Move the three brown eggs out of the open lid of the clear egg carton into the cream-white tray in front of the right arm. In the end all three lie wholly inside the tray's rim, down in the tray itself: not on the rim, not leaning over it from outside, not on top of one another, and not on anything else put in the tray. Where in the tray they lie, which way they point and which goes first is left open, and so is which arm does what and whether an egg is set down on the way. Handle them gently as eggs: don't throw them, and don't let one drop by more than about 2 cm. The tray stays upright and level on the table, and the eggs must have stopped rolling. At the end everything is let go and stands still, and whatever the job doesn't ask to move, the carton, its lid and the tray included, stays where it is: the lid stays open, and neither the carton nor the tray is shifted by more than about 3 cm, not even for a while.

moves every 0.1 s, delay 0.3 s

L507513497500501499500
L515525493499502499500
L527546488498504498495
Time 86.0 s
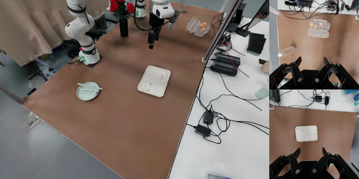C554 R525614408500600497458497409088e425558475 L650601664500600503458502409087e545553714

L536562484498505497495
L542573481497507496490
L545578480496509495494
L546578481495510494489
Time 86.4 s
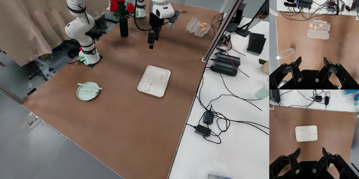C554 R525614408500600497458497409088e425558475 L654608661502600502457502410085e547554713

L545577481494511494494
L545575480494511494489
L544574479494512494495
L545573478494512493490
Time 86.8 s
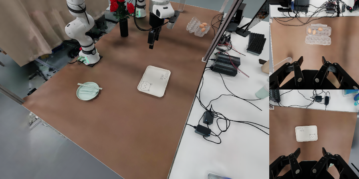C554 R525614408500600497458497409088e425558475 L668632655507600498450502413074e555558709

L545574477493511493495
L545574476493511494491
L545575475493510494500
L545572475494509495495
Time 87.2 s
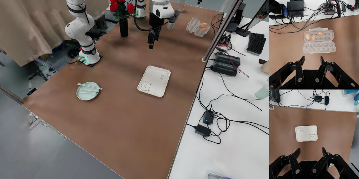C554 R525614408500600497458497409088e425558475 L681656650514599493441502419063e566565705

L545569474495508496500
L539557477496506497500
L533546479496504497500
L524526484496503498500
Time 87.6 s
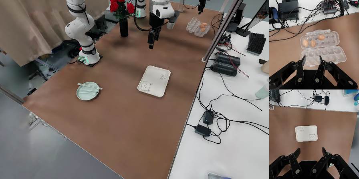C554 R525614408500600497458497409088e425558475 L692680645518597487434502425056e577576702

L516509489497502499500
L511497492497502499500
L508491494497502499500
L505492495
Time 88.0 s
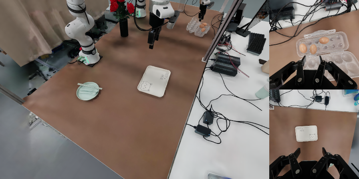C554 R525614408500600497458497409088e425558475 L700697641520597485432502427055e586589698

L503494496
L502496497
L501498498
hold
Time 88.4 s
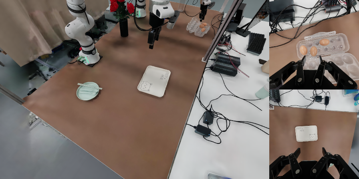C554 R525614408500600497458497409088e425558475 L701695640521596483431502427055e587590698

hold
L499502500
hold
hold
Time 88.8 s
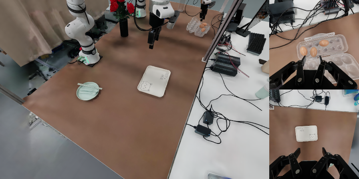C554 R525614408500600497458497409088e425558475 L702694639521596482431501428055e587590699

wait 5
L504506497
L508513494
L510523491501500500500
L512530489
L511534488
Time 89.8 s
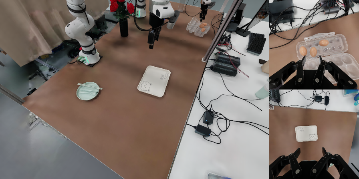C554 R525614408500600497458497409088e425558475 L702695639520596482431501428055e588592698

L511534489
L510530490
L509526492
L506520494
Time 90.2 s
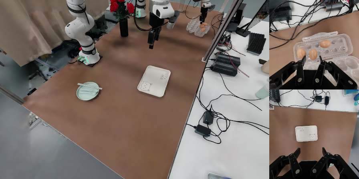C554 R525614408500600497458497409088e425558475 L704705637518597482431500428055e590599697

L503516496
L503510498
L503505499
L504501499501500498493
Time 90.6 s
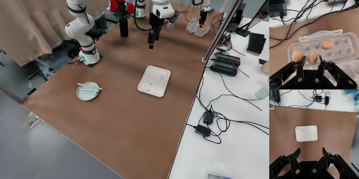C554 R525614408500600497458497409088e425558475 L705712635518597482430499428055e593605696

L504499499501500498493
L504498499502500498494
L503499499
hold
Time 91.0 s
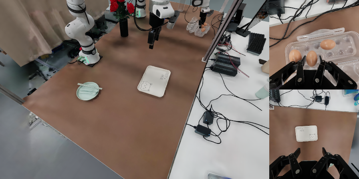C554 R525614408500600497458497409088e425558475 L705714635518597482431499428051e593606695

hold
L501501501
L501501502
L501500502
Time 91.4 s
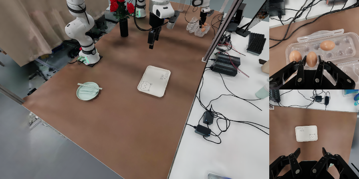C554 R525614408500600497458497409088e425558475 L705713635518597482430500428048e593607695

L501500502
L501500501500499499460
L500500500499499499460
L500500500499499500460
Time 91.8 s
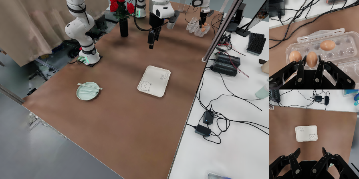C554 R525614408500600497458497409088e425558475 L705713635519597483430501429048e593607694

L499500500500500500460
L498500500500500500460
L499500500500500500460
hold
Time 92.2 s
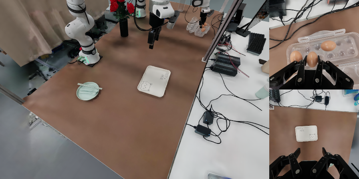C554 R525614408500600497458497409088e425558475 L706713635520597483431502428043e593607694

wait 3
L498495500
L498489500
L498489500
L498490501
L497491501
L497492502
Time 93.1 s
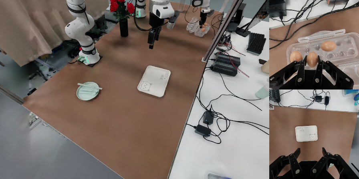C554 R525614408500600497458497409088e425558475 L706713635520597483431502428043e593607694

L497493502
L497493502
L496494502
L496496502
L496498502
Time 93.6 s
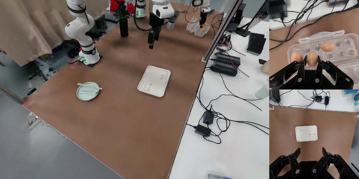C554 R525614408500600497458497409088e425558475 L706712634521596483431502428043e592606694

L497500502
L498501502
hold
hold
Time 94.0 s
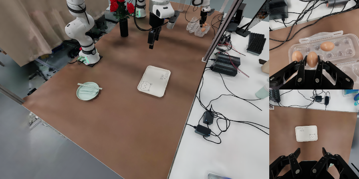C554 R525614408500600497458497409088e425558475 L706710635520597483431502428043e592605695

hold
hold
hold
L498490501
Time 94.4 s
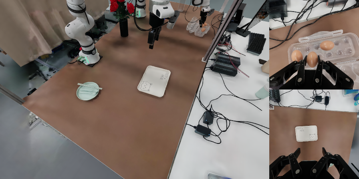C554 R525614408500600497458497409088e425558475 L705711635520597483431502428043e592604695

L495480503
L492463501
L489449500
L472444487500499501490
L456445475
L437460459500497501490
L426474449500497501490
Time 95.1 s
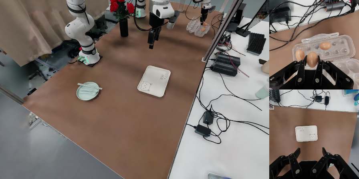C554 R525614408500600497458497409088e425558475 L705701635520596483431502428043e589598695

L421488445500496500490
L423496446500495499490
L425500449500495498490
L426501452500494498490
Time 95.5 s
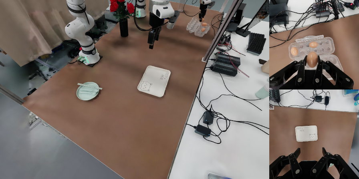C554 R525614408500600497458497409088e425558475 L686688621519597484433501425043e579584692

L427499452499494498490
L428498452499494498490
L429496451499494498490
L429496451499493498490
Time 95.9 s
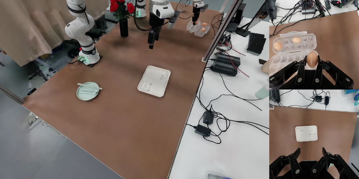C554 R525614408500600497458497409088e425558475 L662688604519597486438501422043e568577686

L430496450499493497490
L430497449498494497490
L430497448498494498490
L430497448499494498490
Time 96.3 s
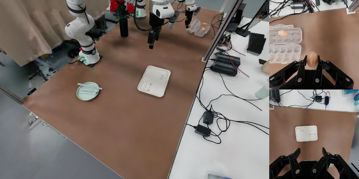C554 R525614408500600497458497409088e425558475 L642688591520597488443501418043e560574681

L431499447499494499490
L432500446500494499490
L434506442500495499490
L437512437500495498490
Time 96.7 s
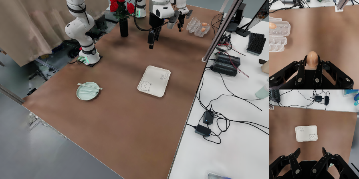C554 R525614408500600497458497409088e425558475 L615689574522597489449501414043e549573675

L444529437499496498490
L449544438499497498490
L465557450
L480563461
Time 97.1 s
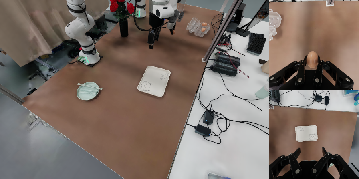C554 R525614408500600497458497409088e425558475 L595688562522597490454501411043e542575670

L495557472
L504548478
L505533485497500498490
L503521489497500498490
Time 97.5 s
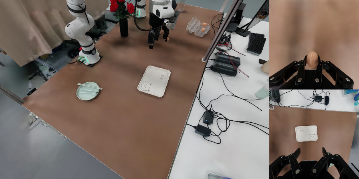C554 R525614408500600497458497409088e425558475 L582703552522597492456503410043e539584660

L501511490497500498490
L500505489
L500503489
L500503489
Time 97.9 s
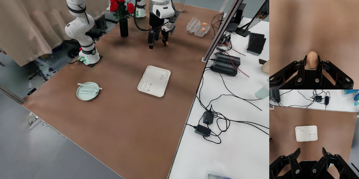C554 R525614408500600497458497409088e425558475 L582713551523597492457503410043e539591656

L500503489
L500503489
L499504491
L499505493
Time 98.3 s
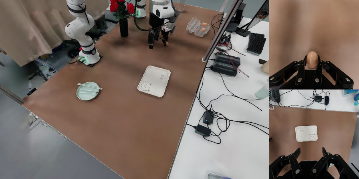C554 R525614408500600497458497409088e425558475 L582713551523597492457503410043e539591656

L500504495
L502502496
L502500497
L502500499
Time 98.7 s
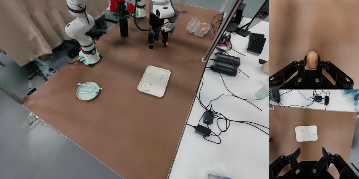C554 R525614408500600497458497409088e425558475 L582714549524596490456502410043e538592656

hold
hold
hold
L500500501501500501528
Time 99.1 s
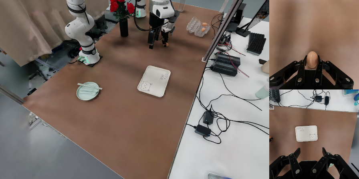C554 R525614408500600497458497409088e425558475 L582714548525596490456501410043e538592655

L500500501501500501528
L500500501501500501528
L500500501501500501520
L500500501501500501508
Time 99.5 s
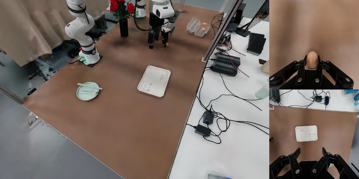C554 R525614408500600497458497409088e425558475 L582714548525596489456501410047e538592655

hold
hold
L498500500
L497500500
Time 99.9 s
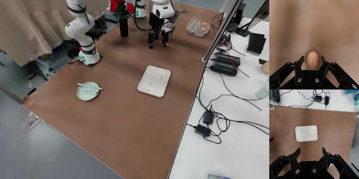C554 R525614408500600497458497409088e425558475 L583714548525596490457502410071e538593655

L497500500
L498500500
hold
R507506511 L495487505
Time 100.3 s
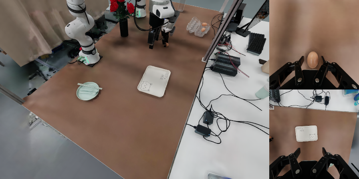C554 R525614408500600497458497409088e425558475 L583714548524596490457502410071e539593655

R513512522 L491474510
R522523542500500499500 L487451515
R527530558500501498500 L485432520500501500500
R528536571499501497500 L500424534
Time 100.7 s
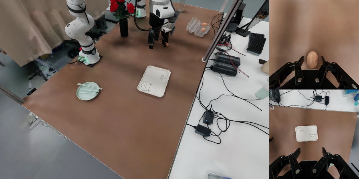C554 R526614409500600497458497409088e425558475 L582713548524597490456502410071e539592656

R524537578499502497500 L516424546500502499500
R519535581499502497495 L539443556500502498500
R515533580499502497495 L555461561500502498500
R514532578499502496494 L566481561499502498500
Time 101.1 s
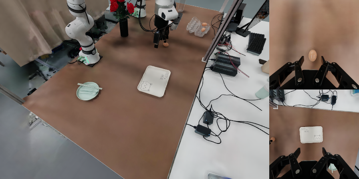C554 R538625428502600498459499409088e427558479 L582694550525596489455501411071e538582662

R514533576498502496500 L570492556498503498500
R515533575498502495500 L570498552497504498500
R515534575498502496500 L567499551497504498500
R516533573498502496500 L565498550497504498500
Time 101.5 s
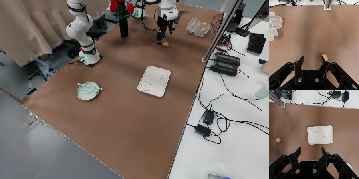C554 R546637453505600499459501409082e427557484 L602685565526596488453502412071e543573672

R518534572497502496500 L563496550497503497500
R522535571497501495494 L563494550496503497505
R526538572498501495494 L563494549496504497505
R528540572498501495493 L563494549496504498506
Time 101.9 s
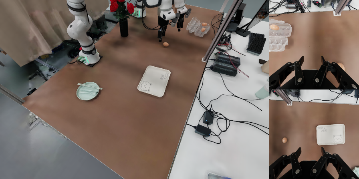C554 R551646474509600499458503409082e428557489 L623686577528595486449502414071e550571677

R529540571498502496500 L563494548496504498500
R530540571498502496500 L563496546496504498500
R532539572499502496500 L564497543496503497500
R536539572499501495500 L567500539496503497500
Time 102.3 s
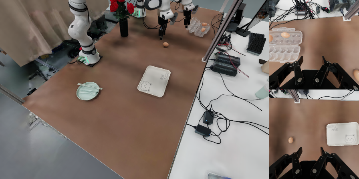C554 R557657497514599498459504409075e433559493 L645685591530594484446502416076e557571682

R538540572499501495500 L570503535496503497500
R540543570499501496495 L574509530496503497500
R541546569499502496495 L578514527496503497500
R541549562499502496500 L576523519497502498500
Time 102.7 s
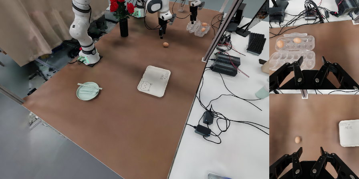C554 R565671523518598498459505409074e443567499 L668684609531593481443502418077e567574689

R541552556499502496500 L573531513497502498500
R533548538499502497500 L553535503497501499500
R525543523498502497500 L535537495
R519527508498502497500 L517526491
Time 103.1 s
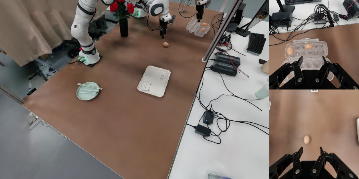C554 R572686544519598498459507409070e453578506 L690688620533592478440502420077e578582693

R514511501498501497500 L507513489
R511499498498501497500 L503501490
R509493498498501497500 L502495493
R508493499498501498500 L501495495
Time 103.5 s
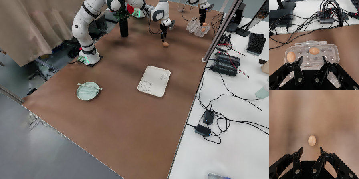C554 R576698550520598498458507409070e460587510 L699699621532592477440501420077e585592692

R506495498 L499497496
R504497499 L498499497
L498500498
hold
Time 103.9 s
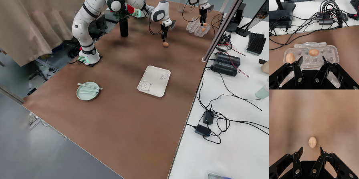C554 R578697550522598498458507409070e460588510 L700697619533591476440501420077e585593692

hold
hold
hold
hold
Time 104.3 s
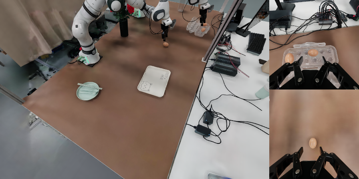C554 R579696550522597497458507410070e460588511 L699697619533591476440500420077e585593692

L500500502
L499501502
L499500502
hold
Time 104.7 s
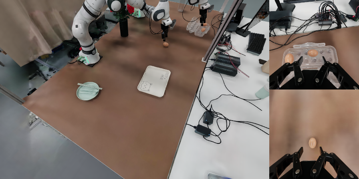C554 R579697549522597496458506410070e460588511 L699697618533591476440500420077e585593692

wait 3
R506507499 L504505498
R512515498500500499500 L509511495500501500500
R515525498 L512519493
R516532497 L516526490
R515534498 L519531488
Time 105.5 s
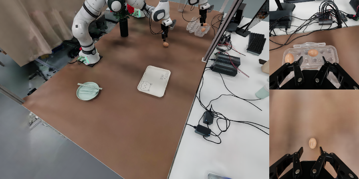C554 R579697549522597496457506410070e461589511 L699698619533591476440501420077e585594691

R514533500 L520533487
R510527500 L519531487
R506521500 L518528488
R504511500 L514523491
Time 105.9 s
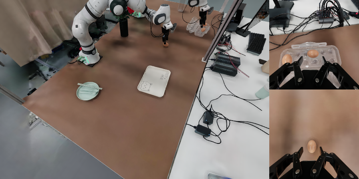C554 R582707548521598496457505410070e464596512 L701704617533591476439501421077e587599690

R503504501 L511519494
R503499501 L509513496
R503497501 L508508497
R503497501500499498479 L508504498500500499489
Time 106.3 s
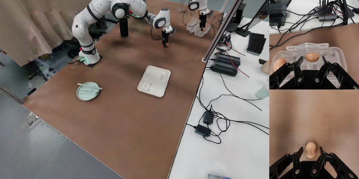C554 R582713548521598496457506410070e466600512 L703711615533591476439501421077e589606689

R503498500500499498479 L507503498500500499489
R502498500499499498480 L507503498500500499490
L506503498
L505503498
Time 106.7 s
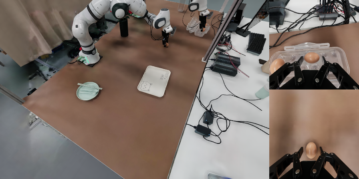C554 R583712548522597496457506410053e466600512 L704712615533591476439501421066e590608688

R498500500 L503503499
R498500499
R498500499
R497500499 L499499501
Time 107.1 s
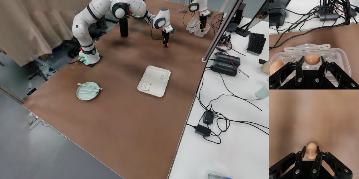C554 R584712548524597496458506409049e466600513 L705713614534591475439501421066e590610688

R497500499 L498498501
R497500499 L498498501
R498499499500500501460 L498499502500501501460
R498499499500500501460 L498499502500501501460
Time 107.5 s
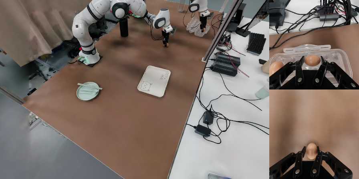C554 R584712548524597496458506409049e466600513 L705714614534591475439501421066e590611688

R499498499500500501460 L499499502500500500460
R499498499500500501460 L499498501500500500460
R499498499500500501460 L499498501500500500460
R499498499500500501460 L499498501500500500460
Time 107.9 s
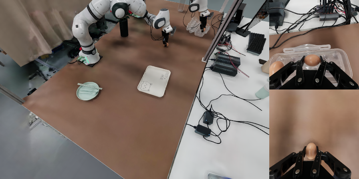C554 R584713548523597496458506409043e466600513 L705714614534591475439501421060e590611688

R498498499 L499498501
R499498499 L499498501
R499499500 L499498501
L499499501
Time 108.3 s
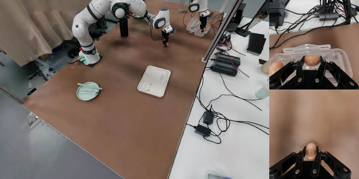C554 R584713548523597495458506409043e466600513 L705714614534591475439501421060e590611688

R499495501 L498494501
R500490501 L498489501
R500490501 L497490501
R499492501 L497493501
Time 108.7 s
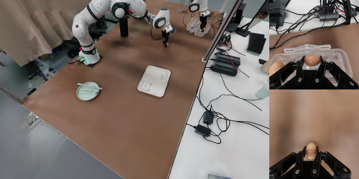C554 R583712548523597495458505409043e466600513 L706713614534591475439501421060e590610688

R499497502 L496497501
R498500502 L496500500
R498502502 L496502500
R498502502 L497502500
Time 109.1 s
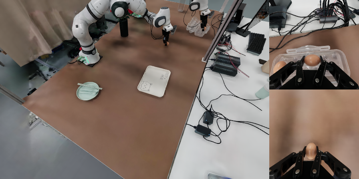C554 R584709547523597495458505410043e465599513 L706710615534591475439502421060e590609688

R498502502 L497501500
R499501502
hold
hold
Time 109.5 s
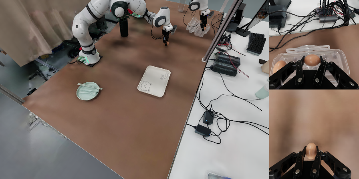C554 R583709547523597495458505410043e465599512 L705711615534591475439502421060e590608688

hold
hold
hold
hold
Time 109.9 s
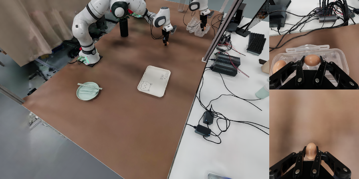C554 R583710548523597495458505410043e465599512 L705710615533591475439501421060e590608688

R497490500 L498490501
R494479499 L495480503
R490463492 L492463502
R487450485 L490449501
R479448463 L471445491500502501490
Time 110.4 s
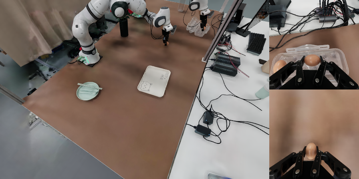C554 R583709548523597495458505409043e465597512 L705710615533591475439501421060e590607688

R471450444 L452446481501505501490
R464463426 L433461469501507501490
R461474417 L421475462501509501490
R460485414 L416489458501510501490
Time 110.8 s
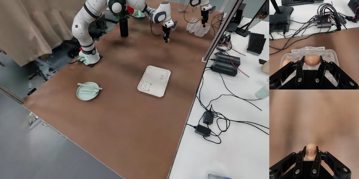C554 R582694541524597496459506409043e460587507 L701694612534590474437501423060e585596689

R461493415 L418496458500511500490
R461497417 L420500460500512499490
R462498418 L422500461500513498490
R462498419 L423499461499513498490
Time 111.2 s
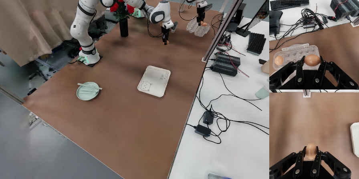C554 R572688514522597495458505409043e451574497 L676687598528592471428500430060e576583688

R463496419 L423498461499513498490
R464495419 L423497460499514498490
R464495419 L424496460499514498490
R465494419 L424496459499513499490
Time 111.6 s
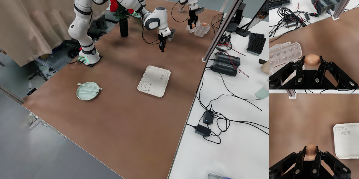C554 R563689491522598495458505409043e445568489 L654688586524592468419500441060e569578686

R466494419 L425495459498513499490
R468495419 L427497457498512499490
R470496419 L428499456498512498490
R473501418 L429505454498511498490
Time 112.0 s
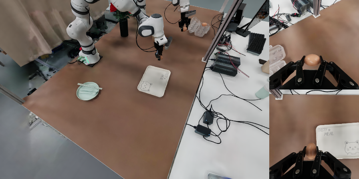C554 R552689464521598495458505409043e438564481 L628688573518592465411500455060e562574683

R475506417 L430510451498510499490
R479517421 L435524452498509499490
R483529423 L442537452497508499490
R491543440 L462551459497505499490
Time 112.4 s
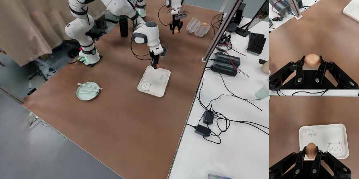C554 R539689435521598496458505409043e433563473 L600689560513592463405501470060e555573678

R500554454 L481561466497502499490
R509553472 L500557474497500499490
R515549484 L510550479497499498490
R514536492 L513536485497498498490
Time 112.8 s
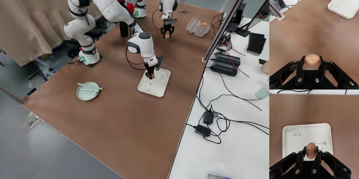C554 R530697415521598495458505409043e432566465 L580699551509592462402500478060e551578671

R511524495 L512523490497498498490
R510512495 L510512490497498498490
R510505494 L510505489497498498490
R510502494 L509502489498498498490
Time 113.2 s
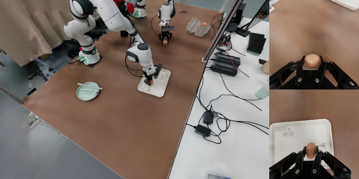C554 R529709413522598497458506409043e436572460 L580712551508592462402500479060e552585665

R510502494 L509502489498498498490
R509503494 L509502489498498498490
R508504495 L509502489498498498490
R506504497 L508503490498499498490
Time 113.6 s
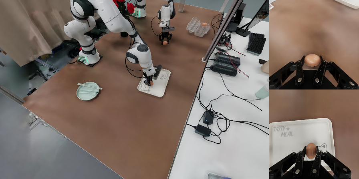C554 R530710413522597496458506409043e437573459 L580713551508592462402500478060e552586665

R503504499 L505504491
R501502500 L503505494
L502504497
R499498500 L501502499
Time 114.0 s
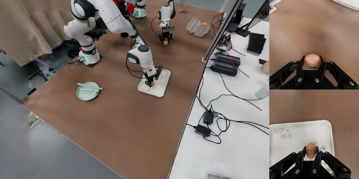C554 R532711412523597496458506409043e438574458 L582713549511591461403501477060e552587664

R499498500
R498498500 L500498501
R498498501 L500498502
R498498501 L500498502
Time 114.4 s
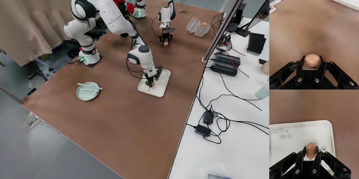C554 R532712412523597496458506409043e439575458 L582714548511591460403501477060e552588663

R498498501 L499498502
R498498501 L499498502
R498498501 L499498502
R498498501 L499498502
R498498501 L499498502
R498498501501500500528 L500498502500500500527
R498498501501500500528 L499498502500500500527
R498498501500500500528 L499498502500500500527
R498498501500500500521 L499498502500500500520
R498499501500500500509 L499499502500500501508
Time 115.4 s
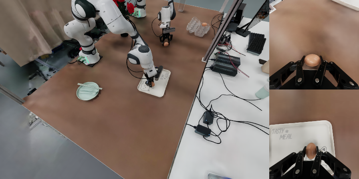C554 R532712412523597496458506409050e439575458 L582714547511591460403501477068e552588663

R498500501 L499500503
R497500502 L499501503
R497500501 L499501503
R498500501 L499500502
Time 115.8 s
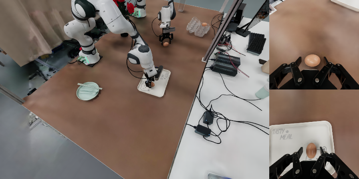C554 R532711412523597496458506409071e439574458 L582713547511591460403501477087e552588663

hold
hold
hold
R494487503 L497487509
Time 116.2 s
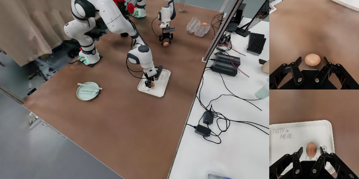C554 R532711412523597496458506409071e438574459 L582714548510591460403501477087e552588663

R488473505 L494474519
R484451510 L493453529501501499500
R482434515500499500500 L494435537
R489431535500497501500 L508430549503501497500
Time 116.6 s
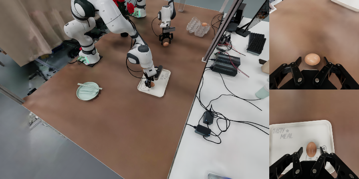C554 R531709412523597496458506409071e436572460 L582712549510591460403500477087e552585666

R497435554500495501500 L522432559505501497500
R510453571500493501500 L542448565506502497500
R520470580500493501500 L555463564505502497500
R529487583500493501500 L565481559505502497496
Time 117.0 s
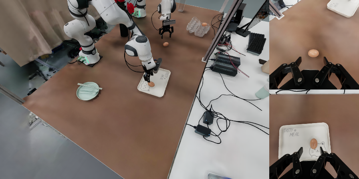C554 R529694416524597496460506409071e430564466 L582696556511591459403502478087e550574674

R534497582500493501500 L569493552505502498500
R535501579499493502500 L570500547505502498494
R535502576499492502500 L570501543505502498500
R535502575498492502500 L570500542505502498500
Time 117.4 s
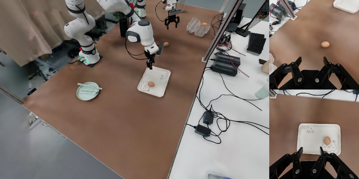C554 R535683444524597499471506405071e425558477 L602683578516592465402509481083e551563690

R538502574498491501500 L570499541505503498500
R541503574498491501500 L572497539505503498500
R544505575498491501500 L575497538505503497500
R547507576499491501500 L577499537505503497495
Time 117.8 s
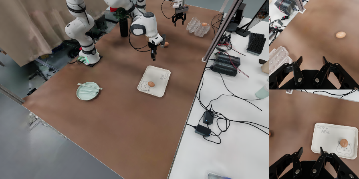C554 R542682466523597500480505402071e427558482 L621684593519594470402514484081e556563695

R548508576499491501500 L579502537505503497495
R549509577499491502500 L581505536505503497493
R549509577498492502500 L583507536504503497500
R551510578498492501500 L584508536504503497500
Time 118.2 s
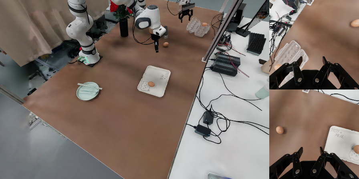C554 R549681490523597502492504400071e432559487 L642682609522594476403520488079e560563700

R552511578498493501500 L585508537505503497500
R553515579499493501500 L587509538505503496500
R555519578499494501500 L588509537505503496500
R556527573498496500500 L590514536505503496500
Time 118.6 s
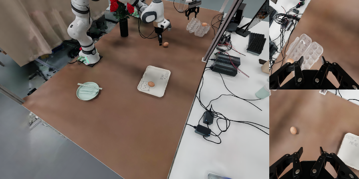C554 R560681517521598504505503400071e441565493 L666682626525595480403524492074e568567704

R556535568498497500500 L592518535505503497500
R546542549 L591527529504503497500
R537547530 L589535524503503497500
R527538512497502499500 L570542513502502498500
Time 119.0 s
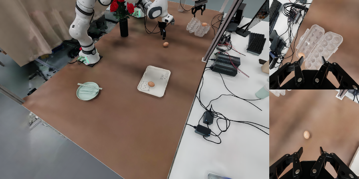C554 R570683541520598506514503401071e452575499 L689682640529595485404528496074e577575707

R521526501497502499500 L551546505
R517514498497503499500 L532535497
R515507498497503498500 L520522493
R513506499497502498500 L514510493
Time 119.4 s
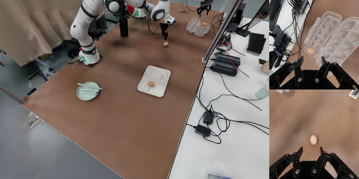C554 R575693549518598507516504401071e459584503 L708691649530594486405530498074e587586708

R511508499497502499500 L511503493
R510509500498502499500 L509503494
R509508501 L507505494
R507505501 L507506495
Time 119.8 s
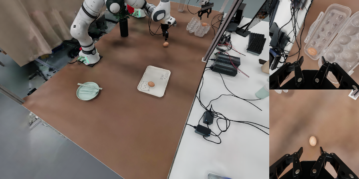C554 R577693548520598506515502401071e460586503 L711695649530594486405530498074e591593707

R504501500 L507505497
R501498499 L507503499
R499497499 L505501501
R498497499 L502499501
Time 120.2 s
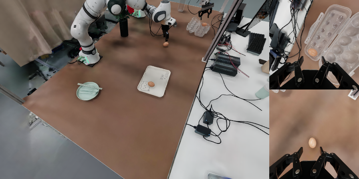C554 R579696549520598504514501401071e462588504 L712696647530594486405530499074e591594706

R497498499 L500498501
R497498499 L498498501
R497498499 L498498501
R497498499 L497498501
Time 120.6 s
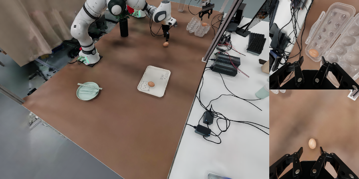C554 R580696549521598504514501401071e462589505 L713697647531594487405531499074e592596705

R497498499 L497499501
R497498499 L497499501
R497498499 L497499501
R497498499 L497499501
R497499499 L497499501
R497499500 L497499501
R497500500 L497499501
R497500500 L497499501
R498501500 L498499501
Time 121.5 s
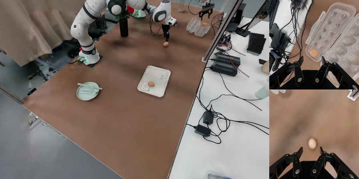C554 R580695549521598504514501401071e462589505 L713697647531594487405531499074e592596705

L498499501
L499499501
hold
hold
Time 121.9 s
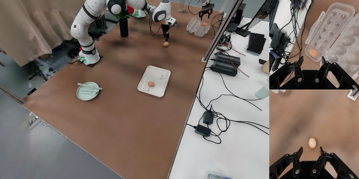C554 R579695549520598504514501401071e461588505 L713696648531594487405531499074e592596705

hold
hold
hold
hold
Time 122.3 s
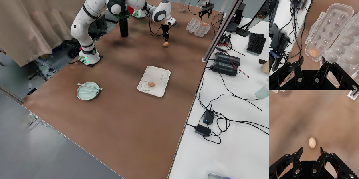C554 R579695548520598504514501401071e461588504 L712696648530594487405531499074e592595705

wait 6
R505506501500499500500 L505507497499499500495
R510513502500497499500 L510513495497498501495
R513521502500494499500 L513521494496497503494
R517529503499492498500 L516529492494495504500
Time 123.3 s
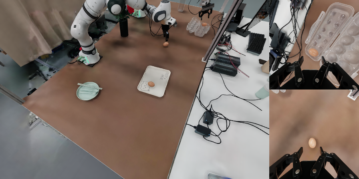C554 R579695549520598504514501401071e462588504 L713696648530594487405531499074e592596705

R518534503499492498500 L517533490494496503500
R520536502499494499500 L518535487494497502500
R519534502499495499500 L516532486495498501500
R519530502499496499500 L515528486496498501500
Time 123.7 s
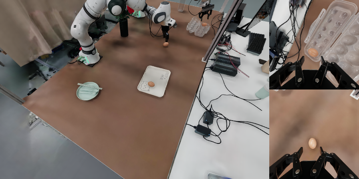C554 R579699549521598505517501401071e463590504 L714700649529595487404529497068e593599705

R516525501499496498500 L511523488496498501500
R512522501499496498500 L508519489497499500500
R511516501498497498500 L506513490497499500500
R510511500498497498500 L505508490
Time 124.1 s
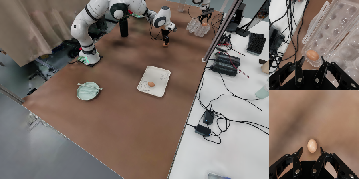C554 R581708549520598506518502402071e466596505 L716710648528595485404528495067e596607704

R510507499498497498478 L505505490497499500495
R510505499497497498478 L505504491497499500495
R510505499497497499478 L505504491497499500495
R509505499497497499495 L505504491
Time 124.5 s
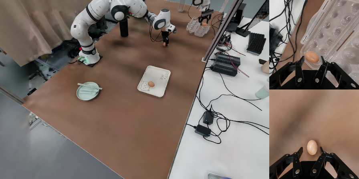C554 R581711550520598507519503402071e466598505 L716712647528595485404527495067e597610704

R509505499498497499500 L505504491
R506505500 L504504493
R504504501 L503502496
R502502501 L502500499
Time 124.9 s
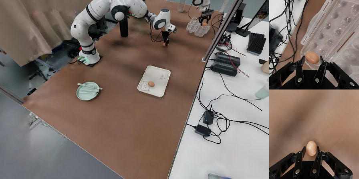C554 R582711549521598506520502402049e467599505 L717712646528595484404527494063e597610704

hold
R499498499 L499498501
R498498498 L498498501
R498498498500500500460 L497499501501501500460
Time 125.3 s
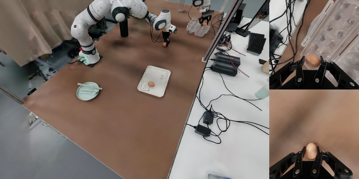C554 R584712550522597506522501402049e467601506 L718713645528594483404527493063e597613703

R497499499500500500460 L497499502501501500460
R497499499500500500460 L497499502501501501460
R497499499500500500460 L497499502501501501460
R497499499500500500460 L497499501501500500460
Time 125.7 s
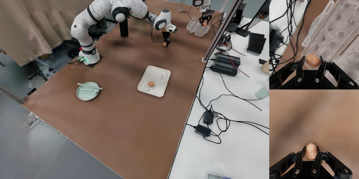C554 R584712550522597505522501402046e468602506 L718713645528594483404528493058e597613703

R497499499500500500460 L498499501500500500460
R497499499 L498499501
R497499499 L498499501
R498498499 L498499501
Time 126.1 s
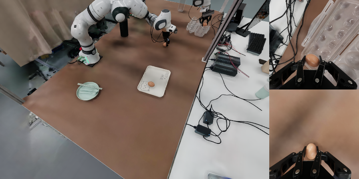C554 R584712550522597505522500402043e468602506 L718713645528594483404528494055e597613703

R498498499 L498499501
R498493499 L498494501
R498488499 L499488501
R499488499 L500489502
R500490499 L500491502
R499494499 L500496502
R499497499 L500499502
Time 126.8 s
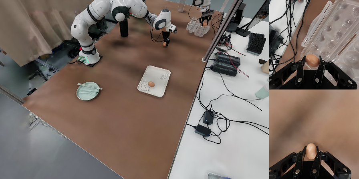C554 R584711550522597505522500402043e467601506 L718712645528594483404527494055e597612703

L501500502
L501500502
L501499502
hold
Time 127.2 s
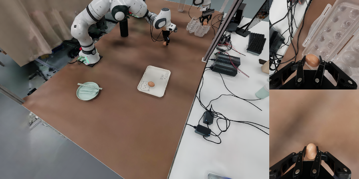C554 R583710549522597505522500402043e467599506 L717710645528594483404528494055e597610703

hold
R499499502
R499500502
R499500502
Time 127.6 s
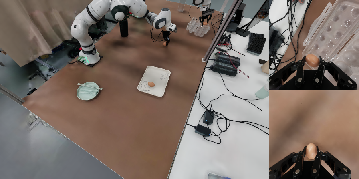C554 R584709549522597505522500402043e467599506 L718710645528594483404528494055e597610703

hold
hold
hold
hold
hold
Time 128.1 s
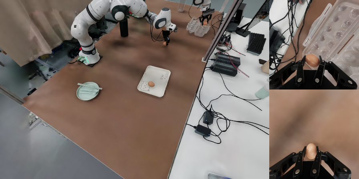C554 R583709549522597505522500402043e466598505 L718710645528594483404528494055e597610704

R497490500 L497490502
R494480499 L494480503
R491464492 L492463502
R488451484 L490449500
R482448462500503501490 L473445488
R477450443500504501490 L456447476501499501490
R473463425500504501490 L438462462
R470475415500504501490 L428475454502498501490
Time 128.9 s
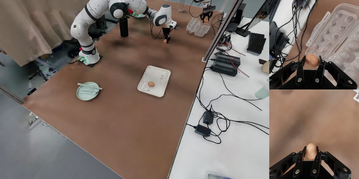C554 R583700547523597505521500402043e464593503 L717700644529594482404528493055e594603704

R470488412501505501490 L424488450502498500490
R472495413501506500490 L426496450503498499490
R473499415502506499490 L429500455503498498490
R473499417501507498490 L431500457503497497490
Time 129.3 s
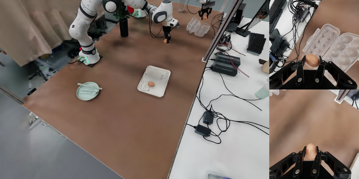C554 R576687521521598502514499401043e455579493 L697687629526595481404525491055e585587701

R473498417501507498490 L433499457503497496490
R473497416501508498490 L433497457502497495490
R474495414501508498490 L434496455502497495490
R475495413500508497490 L434495454502497495490
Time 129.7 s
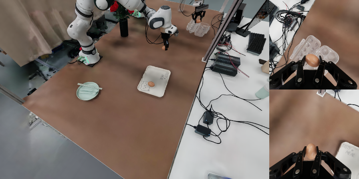C554 R569688497520598501506500400043e449573485 L676688614525595483403523489055e577579696

R477496412500507497490 L435495453502498495490
R478497413500507497490 L436494452501498495490
R480502413500506497490 L437495451501498496490
R483506413500506497490 L437495451501497496490
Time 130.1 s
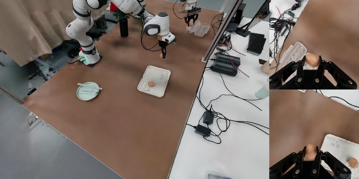C554 R560688467520598500495500400043e442569477 L649688597526595485404524486055e566573688

R486518416500505497490 L438495451501497496490
R490528420500505497490 L438495450501497495490
R497542438500503497490 L439496448501498495490
R503553453500501497490 L441497446502498495490
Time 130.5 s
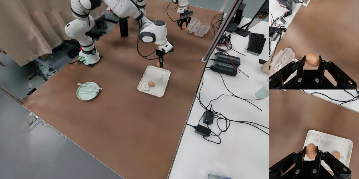C554 R552689443520598498488500401043e439568470 L629688583526595485404523483055e558571683

R511553473500500497490 L443503441501498495490
R516549485500499497490 L446510436501498495490
R515536492500498497490 L452527435500499495490
R512524495499498497490 L457542436500499495490
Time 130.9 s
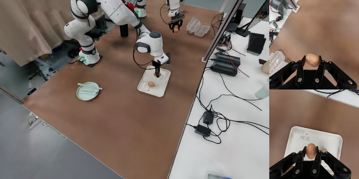C554 R545699425519598497484500401043e439572463 L605688569526596487405523481055e550572676

R512513494498498497490 L474555448500499495490
R512506492498498497490 L488562459500500495490
R511503492498498497490 L503556471500500495490
R511503492498498498490 L512547478499501495490
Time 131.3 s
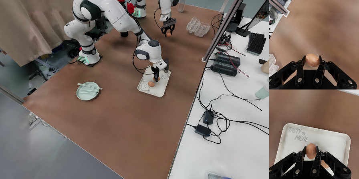C554 R545710425520598499483502401043e443577460 L584693555527596488405524479055e544577668

R510503492498498498490 L514531483498501495490
R510503492498498498490 L512520488497501495490
R510503493498498498490 L510509488497501495490
R509504495 L508503487497502495490
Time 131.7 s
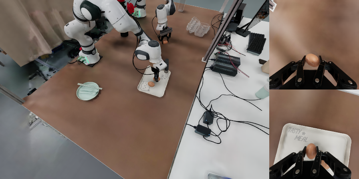C554 R545710424520598499484502401043e443578460 L580711552527596490405524478055e544588660

R507504498 L507502487498502495490
R505503500 L507502488498502495490
R502501501 L507502488498502495490
L507502488498502495490
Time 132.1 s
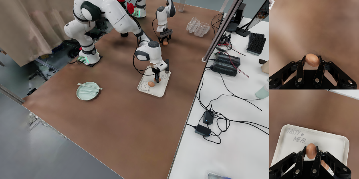C554 R547710423522598497485501401043e444579459 L581713551527596490406524478055e545590659

R499498500 L506502489499502496490
R498498500 L504503491
R498498500 L503503493
R498498501 L502503495
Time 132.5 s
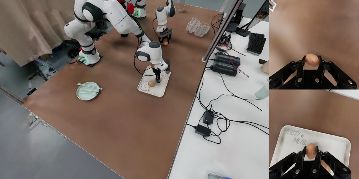C554 R548711423522598497486500401043e445580459 L582713551529595489406526479055e544590658

R498498501 L502501498
R498498501
R498498501 L500499501
R498498501 L500498502
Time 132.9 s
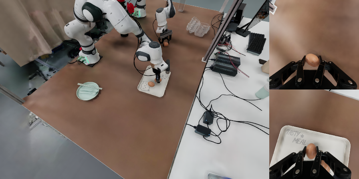C554 R548711422522597497485500401043e445580459 L583714548531594488406528480055e544592657

R498498501 L499499503
R498498501 L499499503
R498498501 L499499503
R498498501 L499499503
R498498501 L499499503
R498499501 L499499503
R498499501 L499499503
R498500501 L499499503
R497500502 L499499503
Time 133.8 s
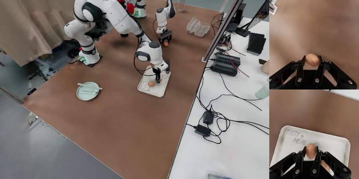C554 R548711422522597497485500401043e445580459 L583714548531594488406528479055e544592657

R498500501 L499499502
R498500501 L499499502
L499499502
L499499502
L499498501
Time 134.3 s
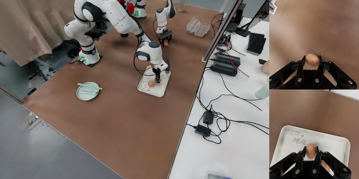C554 R548711423522598497485500401043e445580460 L583714548531594488406528479055e544592657

R500500500500500500528 L499498501500500501528
R500500500500500500528 L499499501500500501528
R500500500500500500528 L499499501500500501528
R500500500500500500521 L500500501500500501520
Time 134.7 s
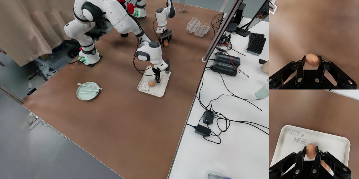C554 R548711423522598497485500401043e445579460 L583714548531594488406528479055e544592657

R500501500500500500508 L500501500500500501508
hold
hold
hold
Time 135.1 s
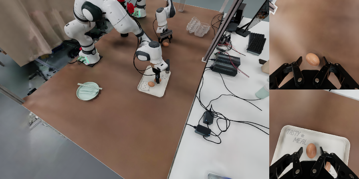C554 R548711423522597497485500401071e444579460 L583713549531594488406528479083e544591657

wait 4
R494487502 L494488505
R488473504 L489475510
R484451509 L484454516
R480433515 L482435522
R485430535 L490426537
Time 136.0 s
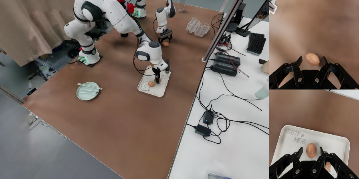C554 R548710423522597497485500401071e444578460 L582713549530595488406528479082e544590658

R491434552 L499425550
R501452570501501501500 L513438565
R510469580 L523451575
R519486584501503501500 L530464579
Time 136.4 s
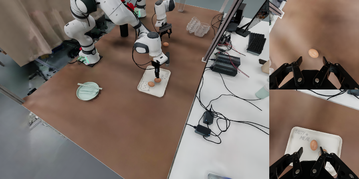C554 R545694427523597497486501401071e437569465 L579697552531594488406528480082e541580665

R524495584501503501500 L533472578
R525500581500503501500 L533475575
R525501578499503501500 L533476574497500501500
R526501576498503501500 L533475573497500501500
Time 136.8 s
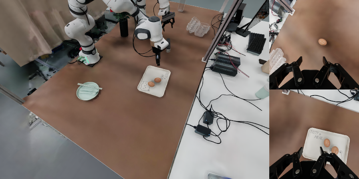C554 R548683451523597499486502401071e433562476 L587681572531594490406529480082e540565681

R528501576498503500500 L533473572497499500500
R531501575498503500500 L534472572497499500500
R534502575498503500500 L535471571497499500500
R537504575498502500500 L534471568496500500505
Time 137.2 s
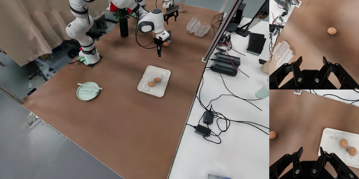C554 R553683478522598500485504401071e436562483 L598676594530595490406528480082e538556695

R539506576 L534472565496500499505
R541508576498503500500 L530475552496500499505
R542509576498503500500 L526478541496499499500
R544513576498503500500 L516484522496499499500
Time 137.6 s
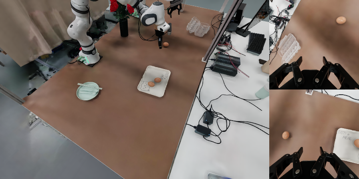C554 R558681503522598501485504401071e439564490 L610669615530595491406527480085e533551708

R547516576498503499500 L509490508496500499500
R549525571498503499500 L503494499497500500500
R550532565498503499500 L502495495497500500500
R542539545497503499500 L502495495497500500500
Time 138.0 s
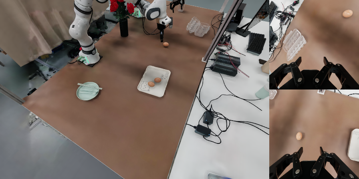C554 R565681528521598501485505401071e446569497 L617664629530595491406528480087e529549716

R534543527497503498500 L503495495497499499500
R526533510497503498500 L503495496497500499500
R521521500497503498500 L502496497
R519509497497503497500 L501497499
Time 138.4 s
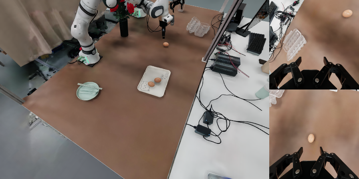C554 R573690549520598502485505401071e456580505 L617664629530595489406527480087e529549716

R517502497497503497500 L499498499
R515502498497503497500
R513504498497503497500
R510506499497502498500
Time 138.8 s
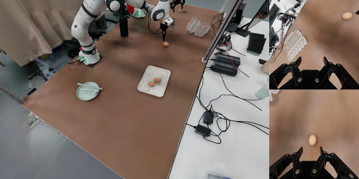C554 R575694550519598502484505401071e459585507 L618663628531594488406528479087e529549717

R507506501
R505505502
R503502501
hold
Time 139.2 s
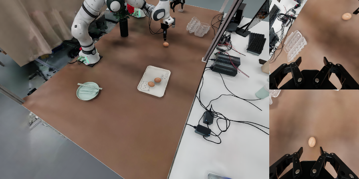C554 R578694549521598499482503402071e460587508 L618662627531594487406528479087e529549717

R499498498
R498497498
R497498499
R497498499
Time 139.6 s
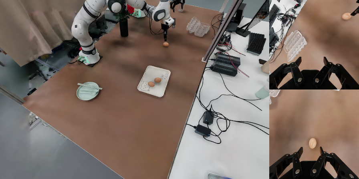C554 R579695550522598499482503402071e461588509 L618663628531594488406528479087e529549717

R497498499
R497498499
R497498499
R497498499
R502505500500502500500
R507511500500504499500
R510520500501506498500
R513528501501507498500
R515534503501505497500
R518537505501503497500
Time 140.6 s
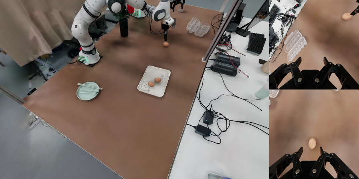C554 R579696549522598498480503402071e461589509 L618662628531594488406528479087e529549717

R518535505501502497500
R517532505
R514526504
R511522503
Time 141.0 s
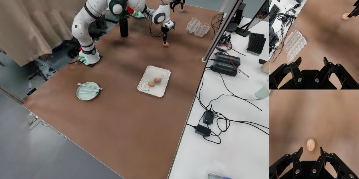C554 R580703548521598497475503403071e463593510 L618662628531594488406528479087e529549717

R509515504
R509510504
R509506504500500498478
R509505504500500498478
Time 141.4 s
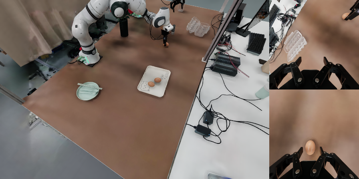C554 R581710548522598497475503403071e465597510 L618662628531594488406528479087e529549717

R509506504500500498479
R508506504500500498495
R507507503
R506506503
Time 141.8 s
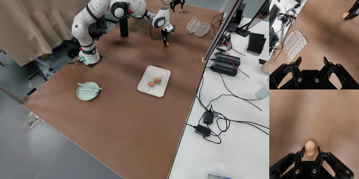C554 R582710548522597497475503403049e465598510 L618662628531594488406528479087e529549717

R504503502
R503501500
R501498499
R500497499
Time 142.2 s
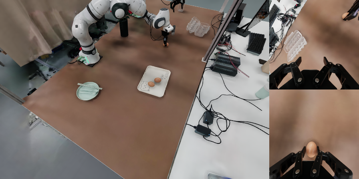C554 R583712549523597497475503403049e466600511 L618662628531594488406528479087e529549717

R499498500
R498499500500500500460
R497499500500500500460
R497499500500500500460
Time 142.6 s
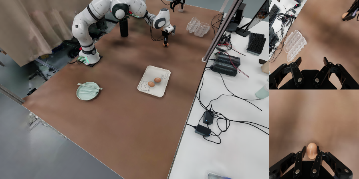C554 R584712549524597497475504403049e466601511 L618662628531594488406528479087e529549717

R497499500500500500460
R497499500500500500460
R497499499500500500460
R497499499
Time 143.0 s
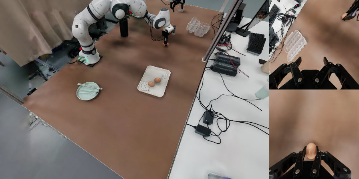C554 R584712549524597497475504403043e466601511 L618662628531594488406528479087e529549717

R497499499
R497499499
R497499499
R497493499
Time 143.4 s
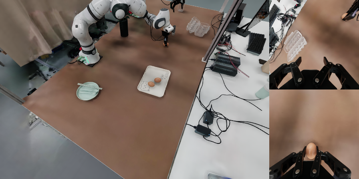C554 R584712549524597497475504403043e466601511 L618662628531594488406528479087e529549717

R497488499
R498488499
R498490499
R498494499
R498497498
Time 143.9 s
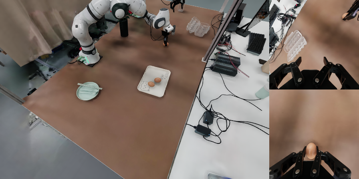C554 R584711549525597497475504403043e466599511 L618663628531594488406528479087e529549717

R499498498
R499498498
R499498499
R499498499
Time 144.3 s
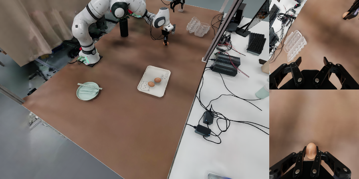C554 R584710549525597497475504403043e465598511 L618663628531594488406528479087e529549717

R499498499
hold
hold
hold
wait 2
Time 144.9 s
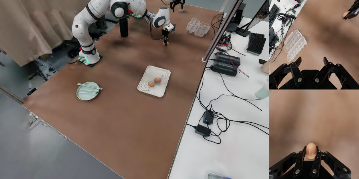C554 R583709549524597497475503403043e465598511 L618663628531594488406528479087e529549717

R497491500
R494481500
R490465493
R487453487
R480449468
R473450450501500502490
R467462433502500502490
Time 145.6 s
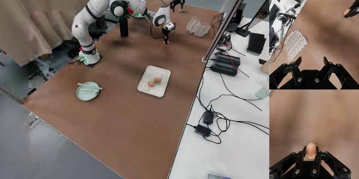C554 R583702547525597496474503403043e463593509 L618663628531594488406528479087e529549717

R463473422
R462485419502500501490
R463493420
R463498422502500500490
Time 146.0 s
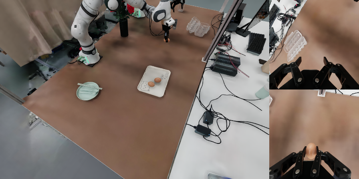C554 R579690533524597495471502404043e457582503 L618663628531594488406528479087e529549717

R464499424
R465498424502500499490
R466496423
R467496422502500498490
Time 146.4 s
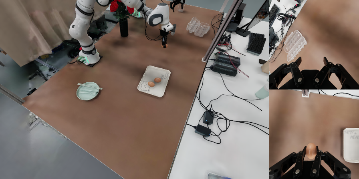C554 R567688502522597495468502405043e448571492 L618663628531594488406528479087e529549717

R469497422501500497490
R472501422501500497490
R474506422501500497490
R478517426
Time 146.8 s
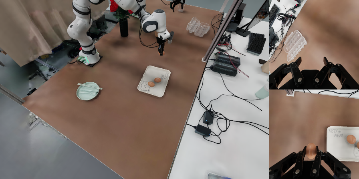C554 R557689476521598495466502406043e441566484 L618663628531594488406528479087e529549717

R481527429
R488538446501499497490
R496548461501499497490
R505549480501498497490
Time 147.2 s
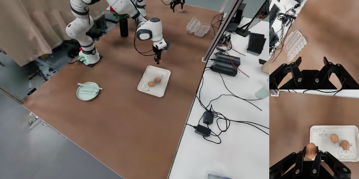C554 R547692452521598494464502407043e438565477 L618663628531594488406528479087e529549717

R510547493501497497490
R510535499500497497490
R508524500500497497490
R509512498499497498490
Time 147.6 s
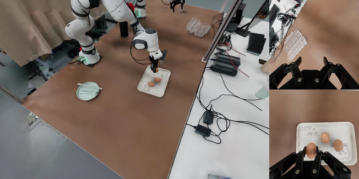C554 R542703443521598495462503407043e439568472 L618663628531594488406528479087e529549717

R509505497498497498490
R510502497498497498490
R510502497498497497490
R510502497498497497490
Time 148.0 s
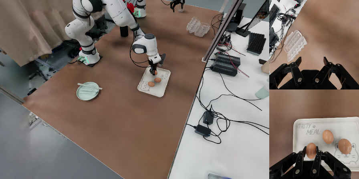C554 R541710443521598496462505407043e442572470 L618663628531594488406528479087e529549717

R510502497498497498490
R508503498499498498490
R507503499
R506503499
R505502498
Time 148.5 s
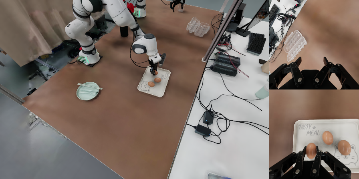C554 R542710443523597495464504407043e443572470 L618663628531594488406528479087e529549717

R504501498
R503500499
hold
hold
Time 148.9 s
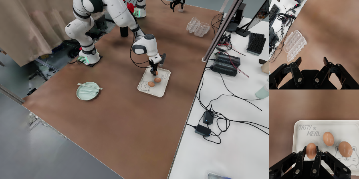C554 R543711443524597495465504406043e444572470 L618663628531594488406528479087e529549717

hold
hold
hold
hold
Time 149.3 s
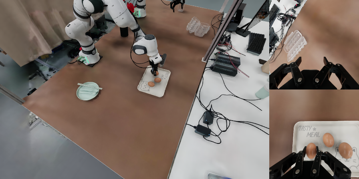C554 R544711442524597495465504407043e444573469 L618663628531594488406528479087e529549717

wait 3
R499499501500500501528
R499499501500500501528
R499499501500500501528
R499499500500500500521
R499499499500500500509
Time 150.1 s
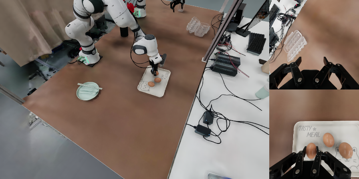C554 R544711443524597495465504407046e444573470 L618663628531594488406528479087e529549717

hold
hold
hold
hold
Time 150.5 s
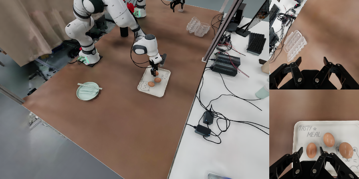C554 R544711443524597495465504407071e443572470 L618662628531594488406528479087e529549717

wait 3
R492485501
R486471503
R479449505
R473431507
R469419509500499501513
R467415509499499501513
R472427507499500501516
R479441505499500500505
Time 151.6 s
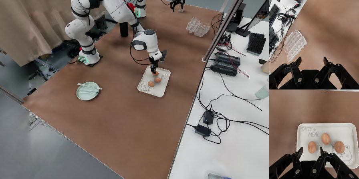C554 R543699443524597496464505407071e437566472 L618662628531594488406528479087e529549717

R486467503
R491487501
R493500500
R494506500
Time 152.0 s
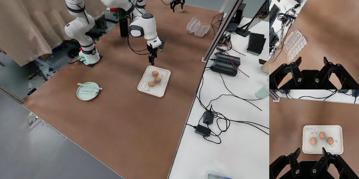C554 R537674444523597495465504406088e424556480 L618662628531594488406528479087e529549717

R496505500
R498502500
hold
R502499500
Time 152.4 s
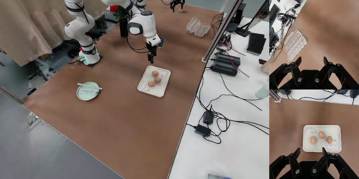C554 R535674444523597495465504406088e421555481 L618662628531594488406528479087e529549717

R502499500
hold
hold
hold
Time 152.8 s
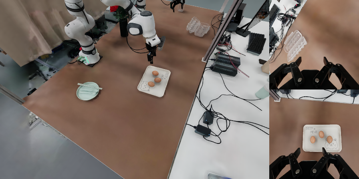C554 R535674444523597496465504406088e421555481 L618662628531594488406528479087e529549717

hold
hold
hold
hold
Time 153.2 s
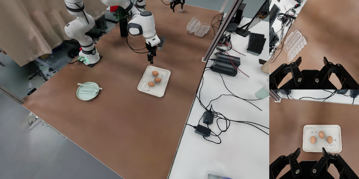C554 R535674444523597495465504406088e421555481 L618662628531594488406528479087e529549717

hold
hold
hold
hold
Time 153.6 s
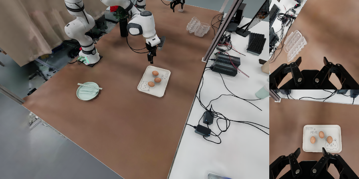C554 R535674444524597495465504406088e421555481 L618662628531594488406528479087e529549717

hold
hold
hold
hold
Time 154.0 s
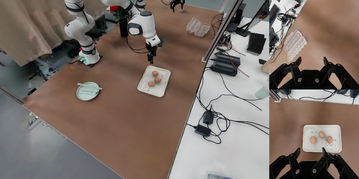C554 R535674444524597495465504406088e421555481 L618662628531594488406528479087e529549717

done
